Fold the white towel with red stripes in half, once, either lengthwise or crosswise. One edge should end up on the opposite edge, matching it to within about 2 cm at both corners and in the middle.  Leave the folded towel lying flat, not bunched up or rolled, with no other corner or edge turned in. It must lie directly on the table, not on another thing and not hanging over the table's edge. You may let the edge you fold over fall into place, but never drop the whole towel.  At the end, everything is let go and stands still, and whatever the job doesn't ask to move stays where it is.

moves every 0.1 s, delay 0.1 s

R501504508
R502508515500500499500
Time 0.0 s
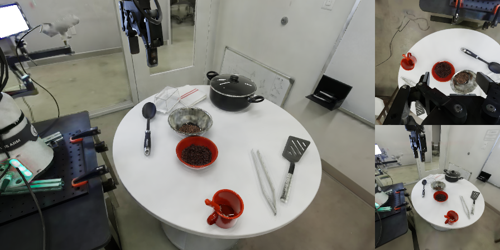C540 R474547357501600497444503583088e356465337

R505515531500499497500
R508521544500499496500
R510529559500499495500
R511534569500499494500
R513538576500499494500
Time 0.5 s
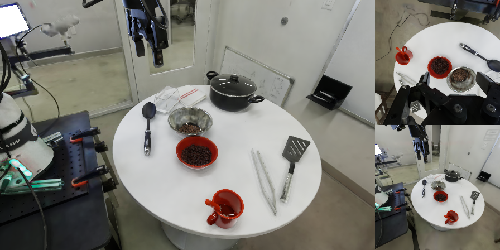C540 R476553369505600496441507581088e359464339

R513541579500500494500
R514541579501500494500
R515542580501500494500
R515541579501499494500
R517540579500499494500
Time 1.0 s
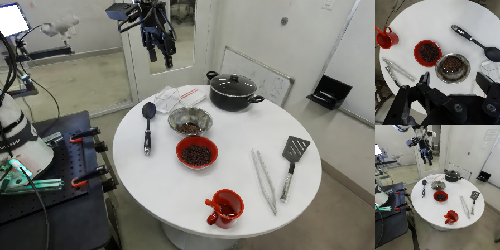C540 R479568399514599496439512579088e372462348

R520539579499499494500
R522539581499499494500
R523539583499499494500
R524540584500499494500
R524541585500499493500
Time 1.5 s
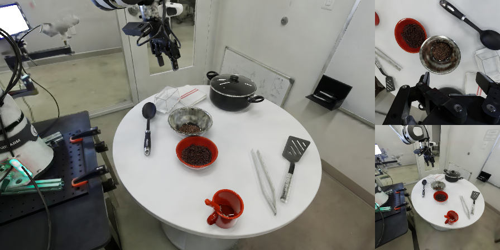C540 R483583427521598495438518576088e390464361

R524542585500499493500
R524542586500499493500
R523542587500499493500
R524541587500499493500
R525542587500500493500
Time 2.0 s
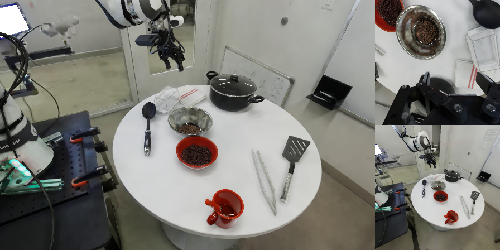C540 R487598456529596495437523574088e407474379

R527542586500500492500
R528542584499500492500
R527541583498500491500
R527540583498500491500
R526536576498500491500
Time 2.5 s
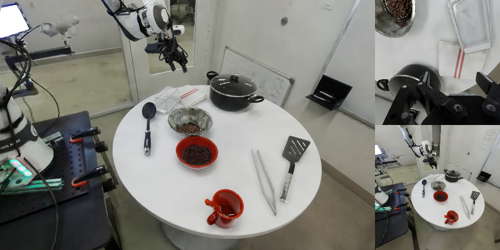C540 R492613486536593497436526572088e417493399

R525533570498500492500
R524526557498500492500
R522519547498501493500
R520511533499501494500
R517505523499500495500
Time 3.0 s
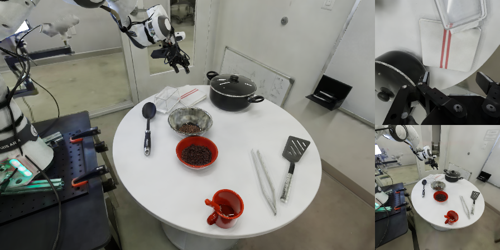C540 R496625508541591497437531571088e419515413

R514500514499500496500
R511497507498500497500
R509496504498500497500
R507496503498500497500
R506496502497500497500
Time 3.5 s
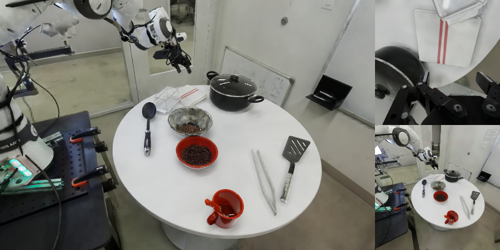C540 R498626511543590498438531572088e420521415

R506497501497500498500
R506497501498500498500
R506497501498499498500
R506497501498499498500
R506497501498499498500
R506497501498499498500
R506497501498499498500
R506497501498499498500
R505497501
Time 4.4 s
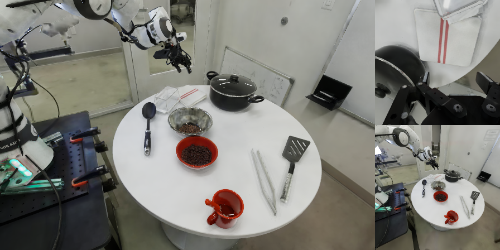C540 R499626511543590497438532572088e419522416

R503498501
hold
hold
hold
hold
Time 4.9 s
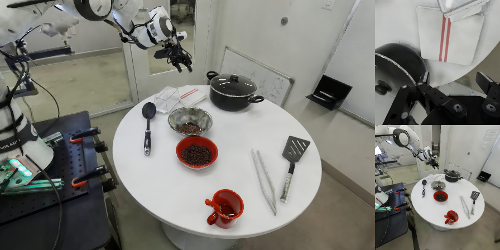C540 R500625512544590496438534571088e419523416

hold
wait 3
R495508501500500500488
R490516502500500500488
R484526503500500500476
R480532504501500500485
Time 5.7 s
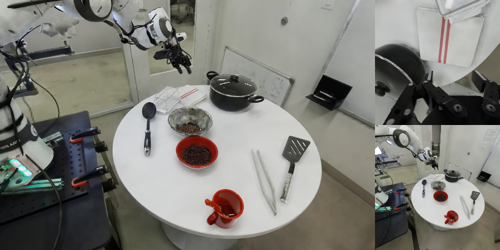C540 R498627511544590495437535570075e419524417

R478535506502500499471
R478535507503501499482
R480534507503501499471
R483530506504501499478
R488523506504501499488
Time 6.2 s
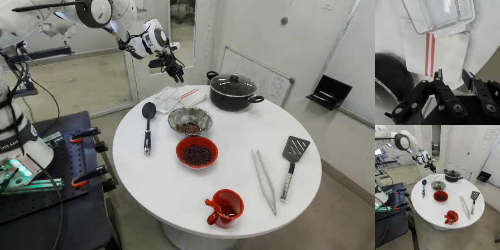C540 R490640512544590494436536568038e416529419

R493520506504501499500
R497517505504502499500
R499515506504502499500
R500511506505502499500
R500510506505502500500
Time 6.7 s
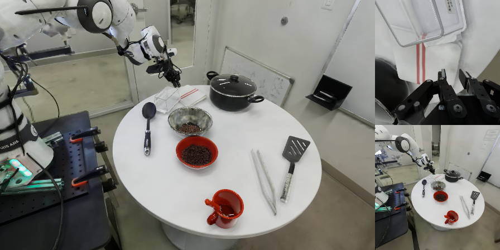C540 R487647512544589493436537567031e415533421

R500510506505502500500
R501510506504502500500
R501511506504502500500
R501511505504502500500
R500509505504502500500
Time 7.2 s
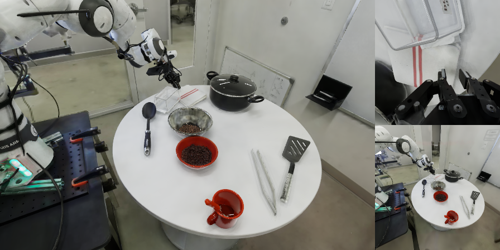C540 R487651513544589494436537568031e415536421

R500506505504502500500
R500503505504502500500
R500502505504502500500
R500501505504502500500
R500502504504502500500
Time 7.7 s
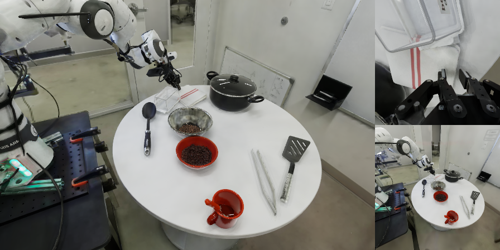C540 R487652513544589494436537568031e415538421

R499502504504502500500
R499502504504502500500
R499502504504502500500
R499502504504502500500
R499502504504502500500
R499502503503501500500
R500502501
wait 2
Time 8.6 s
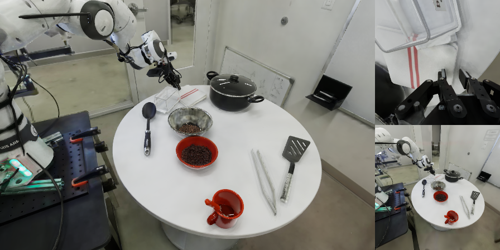C540 R487652514545589496437535569031e415538421

hold
hold
R499500500501500500468
R499500499501500500468
R499500499500500500472
R498501498500500500482
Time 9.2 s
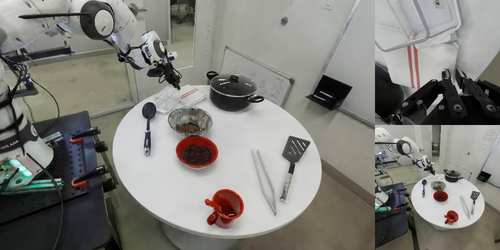C540 R488652514545589497437534570013e415538421

R498501498500500500491
R498501498500500500491
R498501498499500500491
R498501497
R498501497
R498501497
R498501497
R498501497
R498501497
R498501497
R498501498
R498500498
R499500498
R499500498
R499500498
R499500498
R499500498
R499500498
R499500498
R499500498
R501499503504503504491
R504498509509506507491
R506497515513509511491
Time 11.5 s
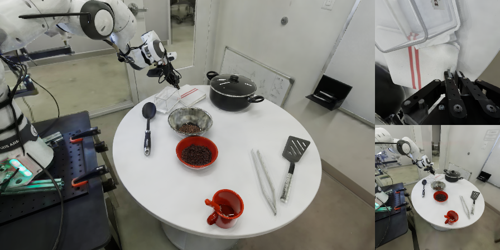C540 R487652514545589497438534571009e416538421

R509496520516510513491
R511495524518510514491
R513495527519510513491
R515492529520510512491
R516489530520509510491
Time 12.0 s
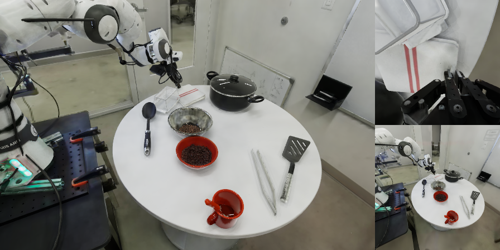C540 R489651518533594506445514582009e420539418

R517484528521510509491
R517480525521510508491
R516473516522508507491
R515468507522506507491
R512463494522504508491
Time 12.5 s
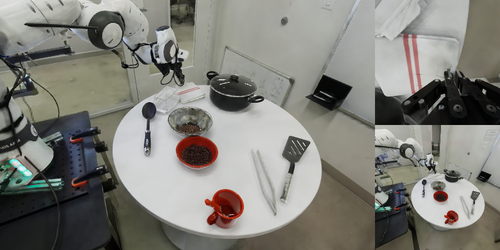C540 R493646525526594524454490588009e425539414

R510458483521503508491
R510456475520502508491
R509456469520501507491
R509461464520500507491
R509466461519500507491
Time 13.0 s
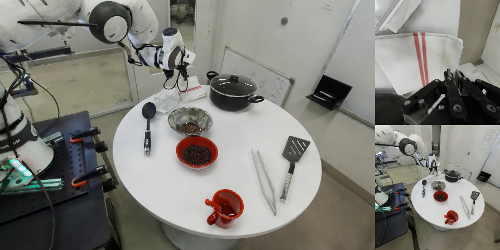C540 R499637520520586546461464585009e435530403

R511473459519500507491
R513478460519501506491
R515485461519501505491
R517491464520501505491
R519499468520502505491
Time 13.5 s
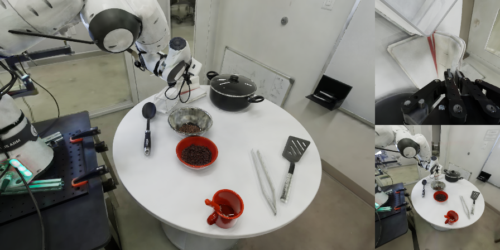C540 R501633504513577562468444576009e448527383

R522504471519503504491
R523507477517503502491
R523507483515503501491
R521500492511503499540
R519494498508503497540
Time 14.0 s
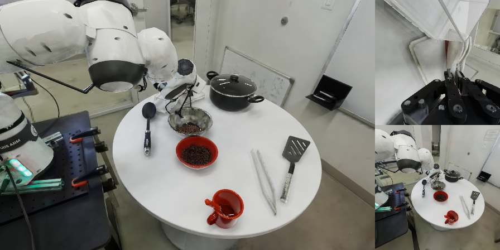C540 R503639493507568573476430567010e455538364

R519489502506502496540
R519486504505502496533
R520486503504502495523
R521488500504502495513
R522489499503502495500
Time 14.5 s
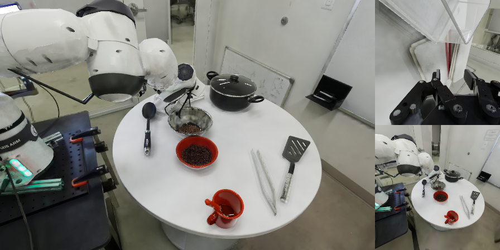C540 R503640493507565575477428565052e456542362

R522489499503502495500
R522489499503502495500
R522489499503502495500
R522489499503502495500
R519491499503502496500
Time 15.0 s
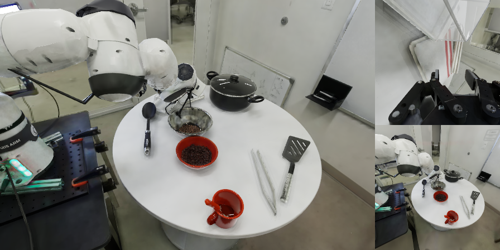C540 R504639493508565576476428565054e456542362

R513495499502501498500
R507499499
R503502501496498499500
R501504502490495498500
R501505503485493497500
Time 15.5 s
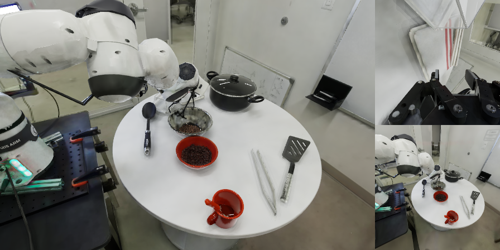C540 R508637493510564576474428564054e456542362

R502504502480491496500
R504502500478491495500
R507500498477492495500
R511501493477496494500
R514504489477500493500
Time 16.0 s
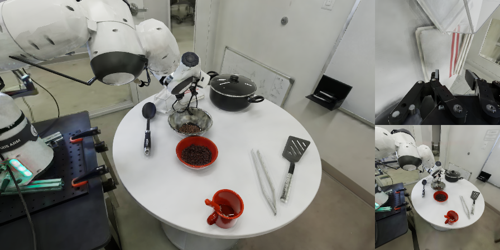C540 R507640495505577564462442572054e454535370

R516507485477502492500
R516508484478503491500
R516509485480503491500
R515510487482503492500
R514509488484503494500
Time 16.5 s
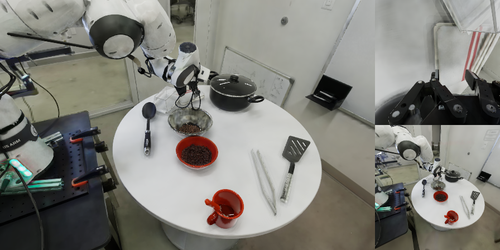C540 R510645491512589545455465582054e448528383

R512507489487504495500
R511505490489504496500
R510504491490503496500
R510504491491503496500
R510504492491503496500
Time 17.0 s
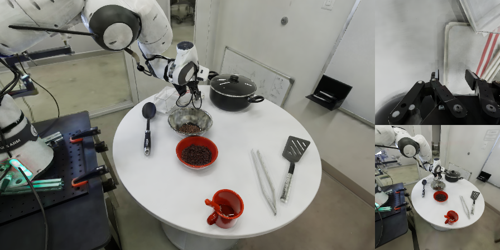C540 R512649490517592534454477586054e445528390

R509505492491504496500
R508503494492504497500
R506501495494504498500
R506499496496503499500
R506499495496503499500
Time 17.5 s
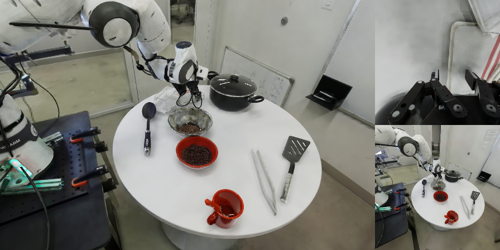C540 R513651489520594529453483587054e443528394

R506499494497503499500
R506500495497503499500
R505499495497503499500
R505499495497503500500
R505499496497503500500
R505499496497503500500
R504499496497503500500
R504500496497503500500
R504500496497503500500
R504500496497503500500
R504500496497503500500
R504500496497503500500
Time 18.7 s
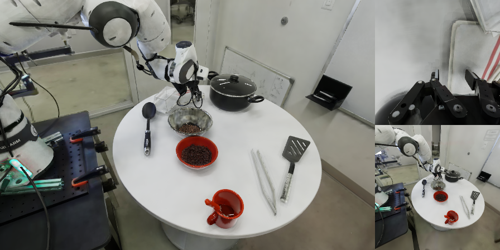C540 R513651489520594528453484587054e443528394

R504499497498503499500
R503499498
R501499498
hold
hold
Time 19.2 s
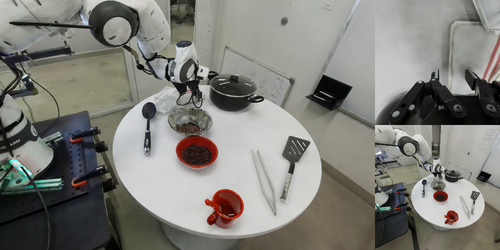C540 R514651488521594526455485588054e442528394

R501499499
R501499499
hold
hold
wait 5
R497488499501500501500
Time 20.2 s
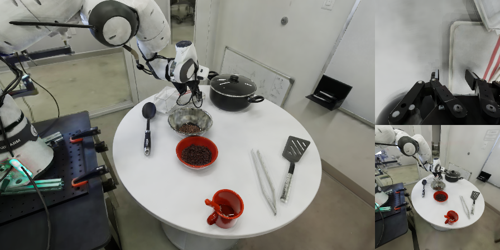C540 R514651488522594526456486589054e442528394

R495478499503500502500
R490461498506500504500
R484448497508500506500
R479439495510499507500
R476435493511499508500
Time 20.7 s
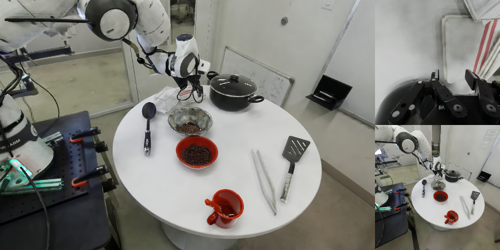C540 R515641489522593530457482589054e442522392

R475442492509497507500
R476452491508497506500
R479470492506496504500
R482485494504496503500
R486494496503496502500
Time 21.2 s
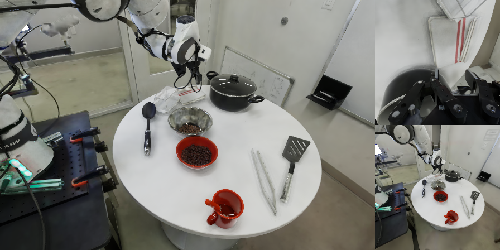C540 R511623488517591537460472587054e442509383

R489497498503497502500
R491496499503497502500
R493494500504497501500
R493494500504497501500
R493494500504497501500
R493494500503497501500
R494494500503497501500
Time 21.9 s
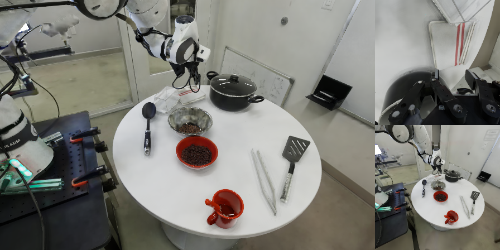C540 R510623488516591537460472587054e442508382

R495494500503497500500
R496495500502497500500
R495495500502497500500
R496496500502497500500
R496496500502498500500
R496496500502498500500
R496496500502498500500
R496496499502498500500
R496495499502498500500
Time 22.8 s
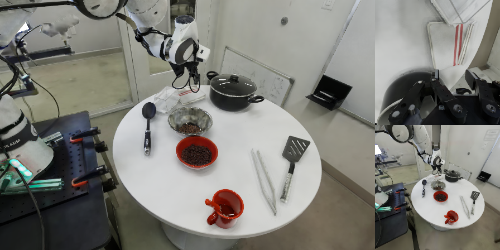C540 R509623488515591538459471586054e442508382

R497496499
R497496499
R498497500
R498497500
R498497500
R498497500
R498497500
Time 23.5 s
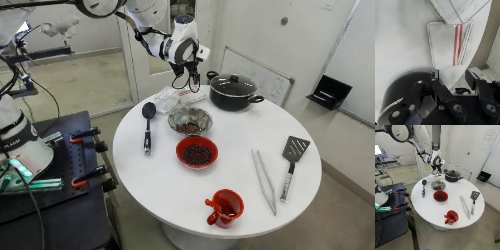C540 R509622488515591539459470586054e442507381

R498498500
R498499500
hold
hold
hold
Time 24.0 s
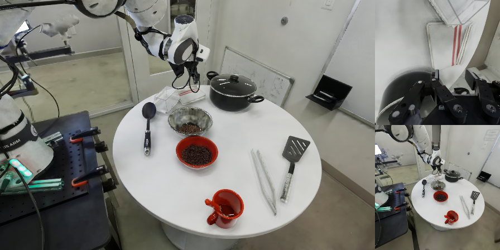C540 R508622488515591540458469585054e442507381

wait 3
R498507506503500503500
R495514512505500505500
R491526521509500508491
R490537528512500510491
R494536527512501509494
R498539531513501509495
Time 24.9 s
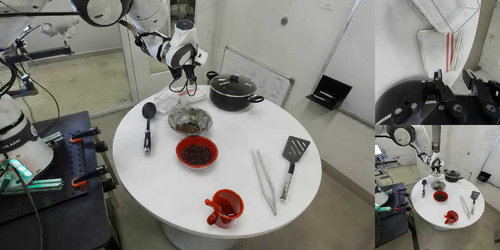C540 R503626491508589546460461583045e444512379

R500539533514502510495
R502532530512502508500
R504530528510502507500
R505528525508502505500
R505526523506502504500
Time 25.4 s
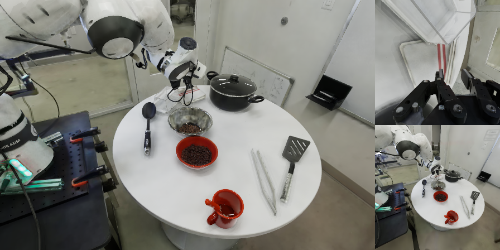C540 R499636499499583556464447577040e450526378

R505525522504502502500
R506521517503502501500
R506520516
R505519516
R505518516
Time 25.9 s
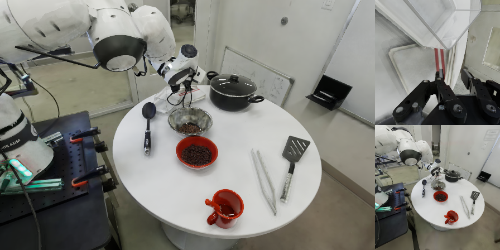C540 R498642503497580559466443575040e451533380

R505517514
R506517513
R506518512
R506519512
R506520512
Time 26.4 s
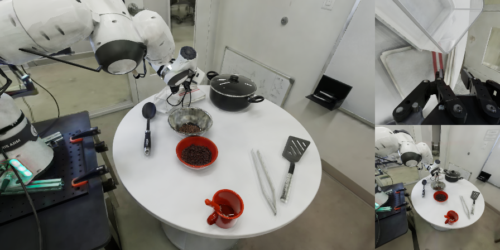C540 R497644506497580560466442575040e450536382

R506518510
R507516508
R508514507
R508512506
R508512506
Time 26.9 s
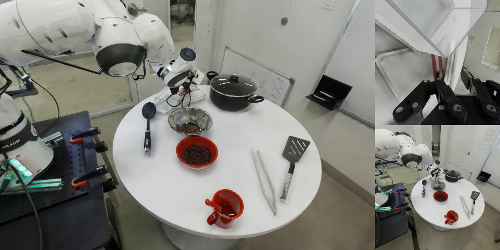C540 R497645507496580560467442574040e450538383

R507512506
R506513505
R506513505
R506513505
R506513505
R506513505
R506513505
R507511505
R508508504
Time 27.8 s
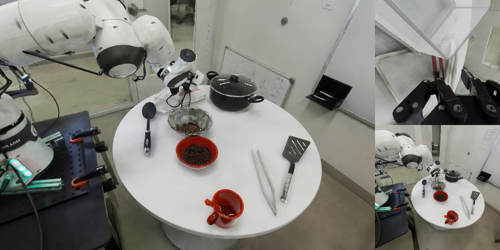C540 R497647508497580560467442575040e450539383

R507504502
R506502500
R505502498
R505502498
R504502498
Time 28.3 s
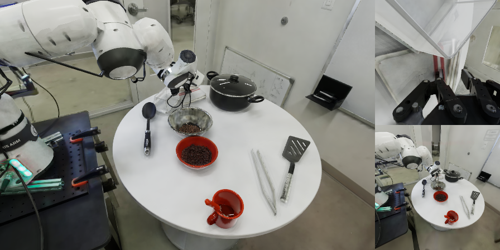C540 R498648509497579561467442575040e449541385

R504502498
R504502498
R504502498
R504502498
R504502498
R503502498
R502502498
R501502498
R501502498
R501502499
R500502499
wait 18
R500500500500500500460
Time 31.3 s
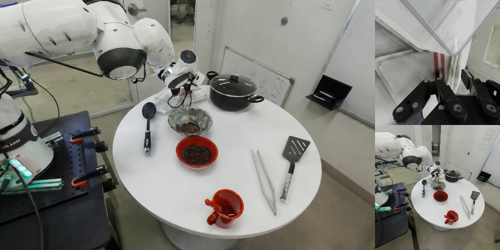C540 R499648508498580560467443575040e449541385

R500500500500500500460
R500499500500500500464
R499497502500500500474
R499497502500500500484
R499498501500500501491
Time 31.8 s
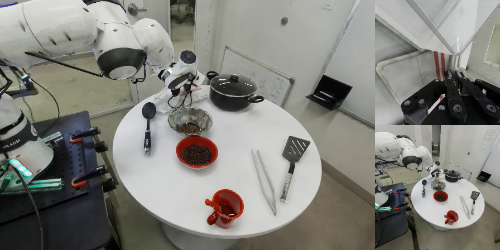C540 R499649508498580560467443575009e449541385

R499498501500500501491
R499498501500500501491
R499498501
R499498501
R499498501
R499498501
R499498501
R499498501
R499498501
R499498501
R499498501
R499498501
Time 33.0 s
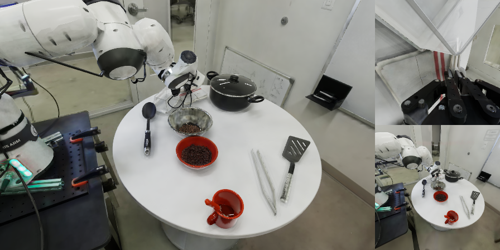C540 R499649508498580560467443575009e449541385

R499498501
hold
hold
hold
hold
R502499507
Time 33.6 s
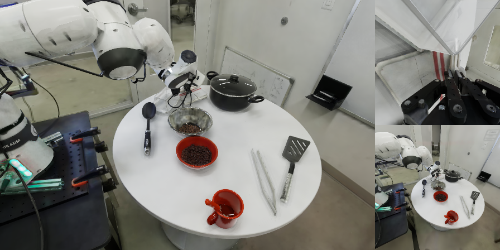C540 R499649508498580560467443575009e449542385

R503498515
R506496523
R508495529
R510489529502501499491
R511483526503501500491
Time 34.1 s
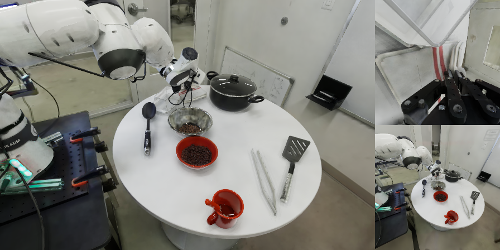C540 R499647513497580560467443575009e448543388

R513478512505501501491
R515475499506501501491
R517479484507500502491
R516482474507499502491
R514489467508498502491
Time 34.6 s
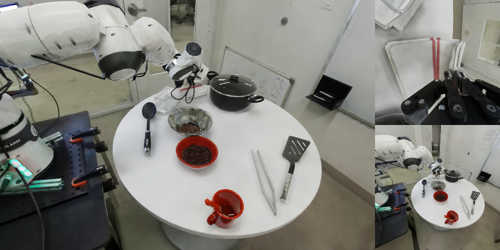C540 R504639517497576564471438573009e448544388

R510494467508497502491
R504497475506497501491
R501500480506497500491
R499502484506497500491
R499502486506497500491
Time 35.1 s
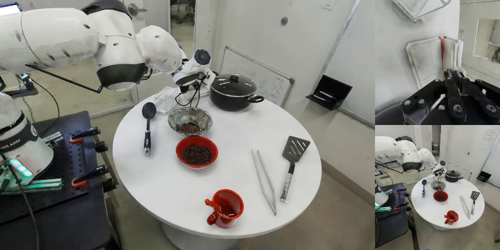C540 R510638506494572569474432568009e452544377

R500503487505497499491
R499501491504497499491e504500489
R498501493503497499491
R497500494503497498491
R498501492503498498491
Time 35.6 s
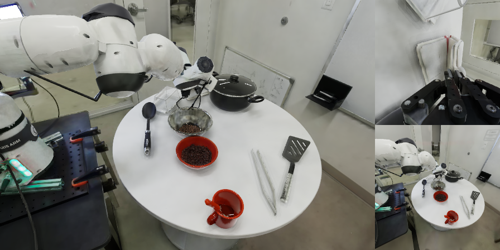C540 R511640503492569572475428565009e454547373

R499503490503498498491
R500502490503498498491
R500500492503498498491
R499498495503498498491
R498496498502498498491
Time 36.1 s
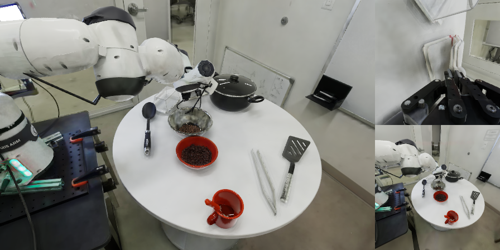C540 R511642501492568573475428564009e454548371

R498495498502498498491
R498495499502498498491
R498496498502498498491
R498496498501498498491
R498496497501498498491
R498496497501498498491
R498496497501498498491
R498496497501498498491
R498496497501498498491
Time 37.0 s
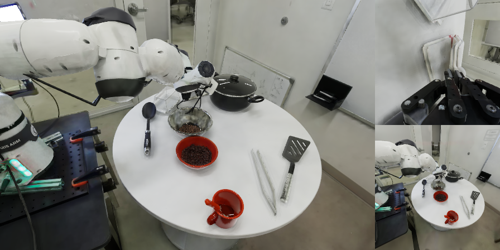C540 R511642501492567574475427564009e454548371

R498497497501498498491
R499497498
R499498498
R500498499
R500498499
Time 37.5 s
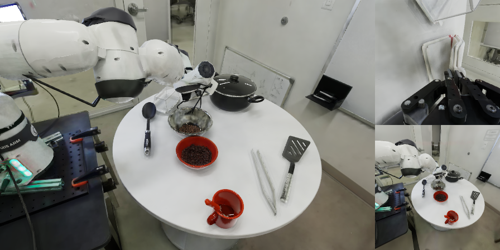C540 R511642500491567574474427563009e454548370

R500498500
R500498500
R500498499
R500498499
R500498499
R500498499
R500498499
R500498499
R501498499
R501498500
R501498500
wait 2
R501499500500500499535
R501499500500500499535
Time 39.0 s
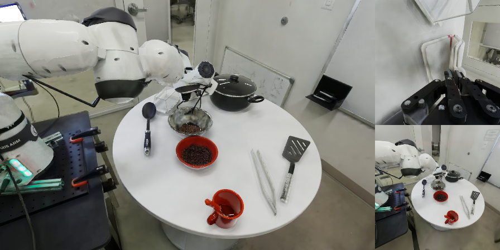C540 R510641500491566574473427562010e454548369

R501499500500501499534
R501499499500501499523
R501499499500501499514
hold
hold
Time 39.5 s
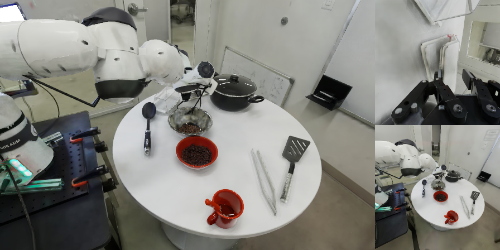C540 R510641500491566574473427562044e454548369

hold
hold
hold
hold
hold
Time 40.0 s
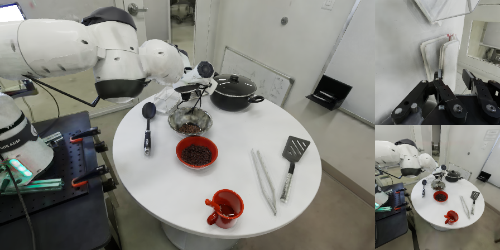C540 R510641500492566575473427562044e454547369

hold
R502502499494499496500
R503503498488498493500
R504503498483498489500
R505502500480499487500
R505500502479499486500
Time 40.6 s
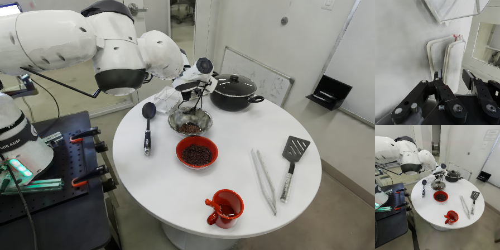C540 R511642499495574567466436569044e453542374

R505500501479499486500
R507502500480500486500
R508505499480500487500
R508511500481501488500
R506514502483501489500
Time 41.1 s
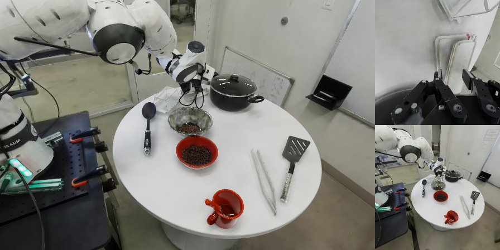C540 R513643497507587549456458580044e448532386

R504517504485500491500
R501515505489500494500
R501514505490500495500
R501514504489501496500
R501516504489501495500
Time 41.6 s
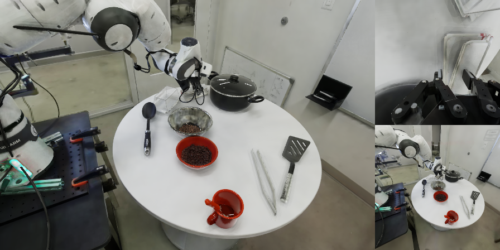C540 R515646497516591537453474584044e442530395

R500516505488501495500
R498515507490500496500
R497513507493500497500
R497513507495500499500
R496513505496500500500
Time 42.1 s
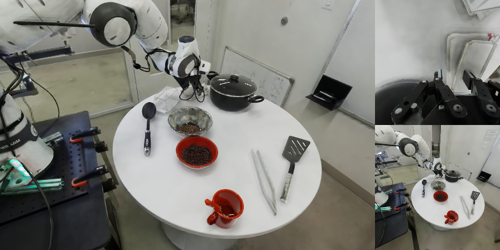C540 R516647497520593530453483586044e439531399

R496513505496500500500
R496513506496500500500
R496513506497500500500
R495513506497500500500
R495514506497500500500
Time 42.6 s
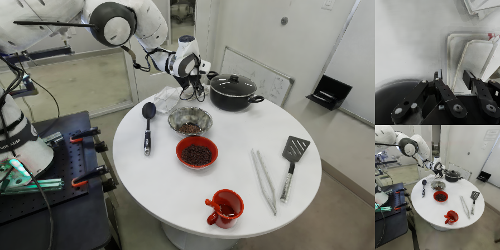C540 R516647496520594529453484587044e439531400

R495514506497500500500
R495514506497500500500
R495514506497500500500
R495514506497500500500
R496512507
R498509506
R498508505
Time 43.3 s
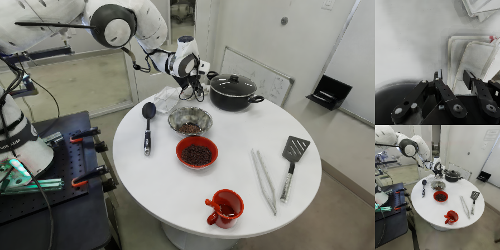C540 R515648497521594527453485587044e439532400

R499507502
R499506500
R499506499
R499505499
R499505499
R499505499
R499505499
R499504499
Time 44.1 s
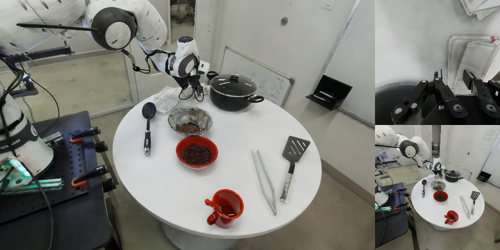C540 R515649498521594527453486587044e438534401

R499504499
R499503500
R499503500
R499502500
R499502499
R499502499
R499502499
R499502499
R499502499
R499502499
R499502499
R497492499501500501500
R495482498503500502500
R491464496506500503500
R487446495508500505500
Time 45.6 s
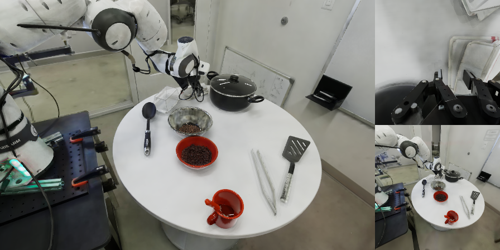C540 R515649498520594527453485587044e439533400

R484430492510500506500
R482420489511499506500
R481424488510498505500
R480433487509497504500
R482452488506497502500
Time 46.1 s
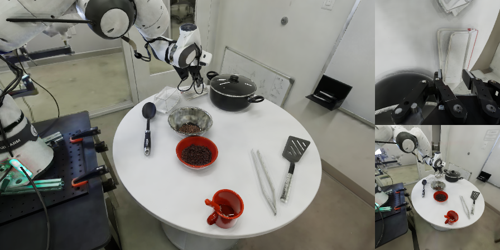C540 R514632499515592536457474586044e441522394

R484467490505497501500
R487478492504497500500
R490481494503497500500
R492481495503497499500
R494479496503497499500
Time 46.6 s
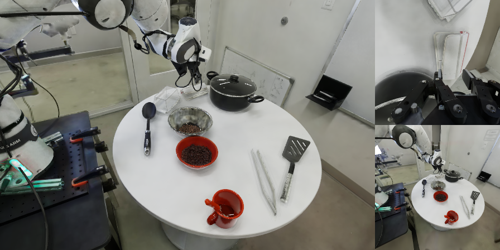C540 R511627497513592537457471586044e441516390

R495479496503497499500
R495478496504497499500
R495478496504497499500
R495479496503497499500
R495479496503497499500
R495479497503497499500
R495479497503497499500
R500500500500500500500
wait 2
R502493503
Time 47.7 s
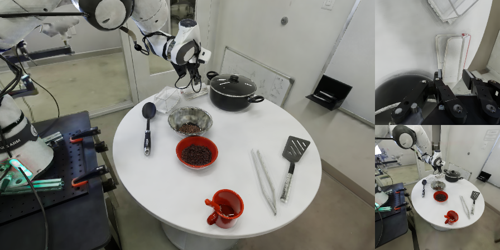C540 R510630496512592536458472586044e441516390

R503487504
R503486503
R502488502
R502489501
R502490500
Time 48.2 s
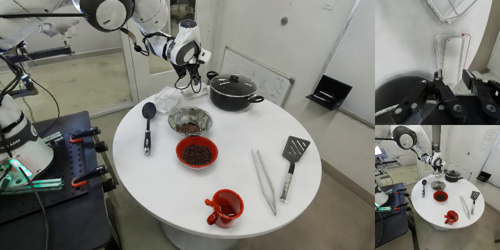C540 R510630497512592537458471586044e441517390

R502490500
R501490500
R501490501
R501489501
R501489501
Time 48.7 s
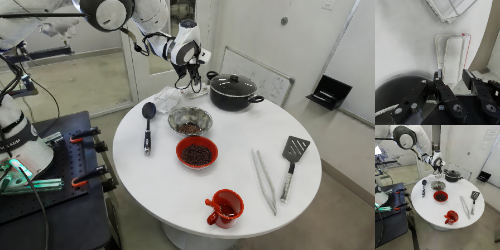C540 R510630497512592537458471586044e441517390

R501490501
R501490500
R501490500
R501490500
R501490501
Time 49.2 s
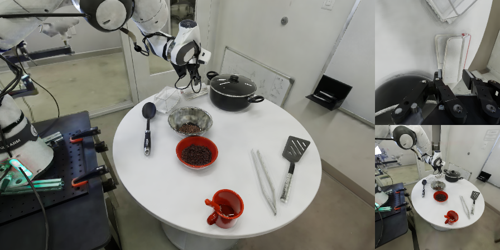C540 R510630497512592537458471586044e441517391

done
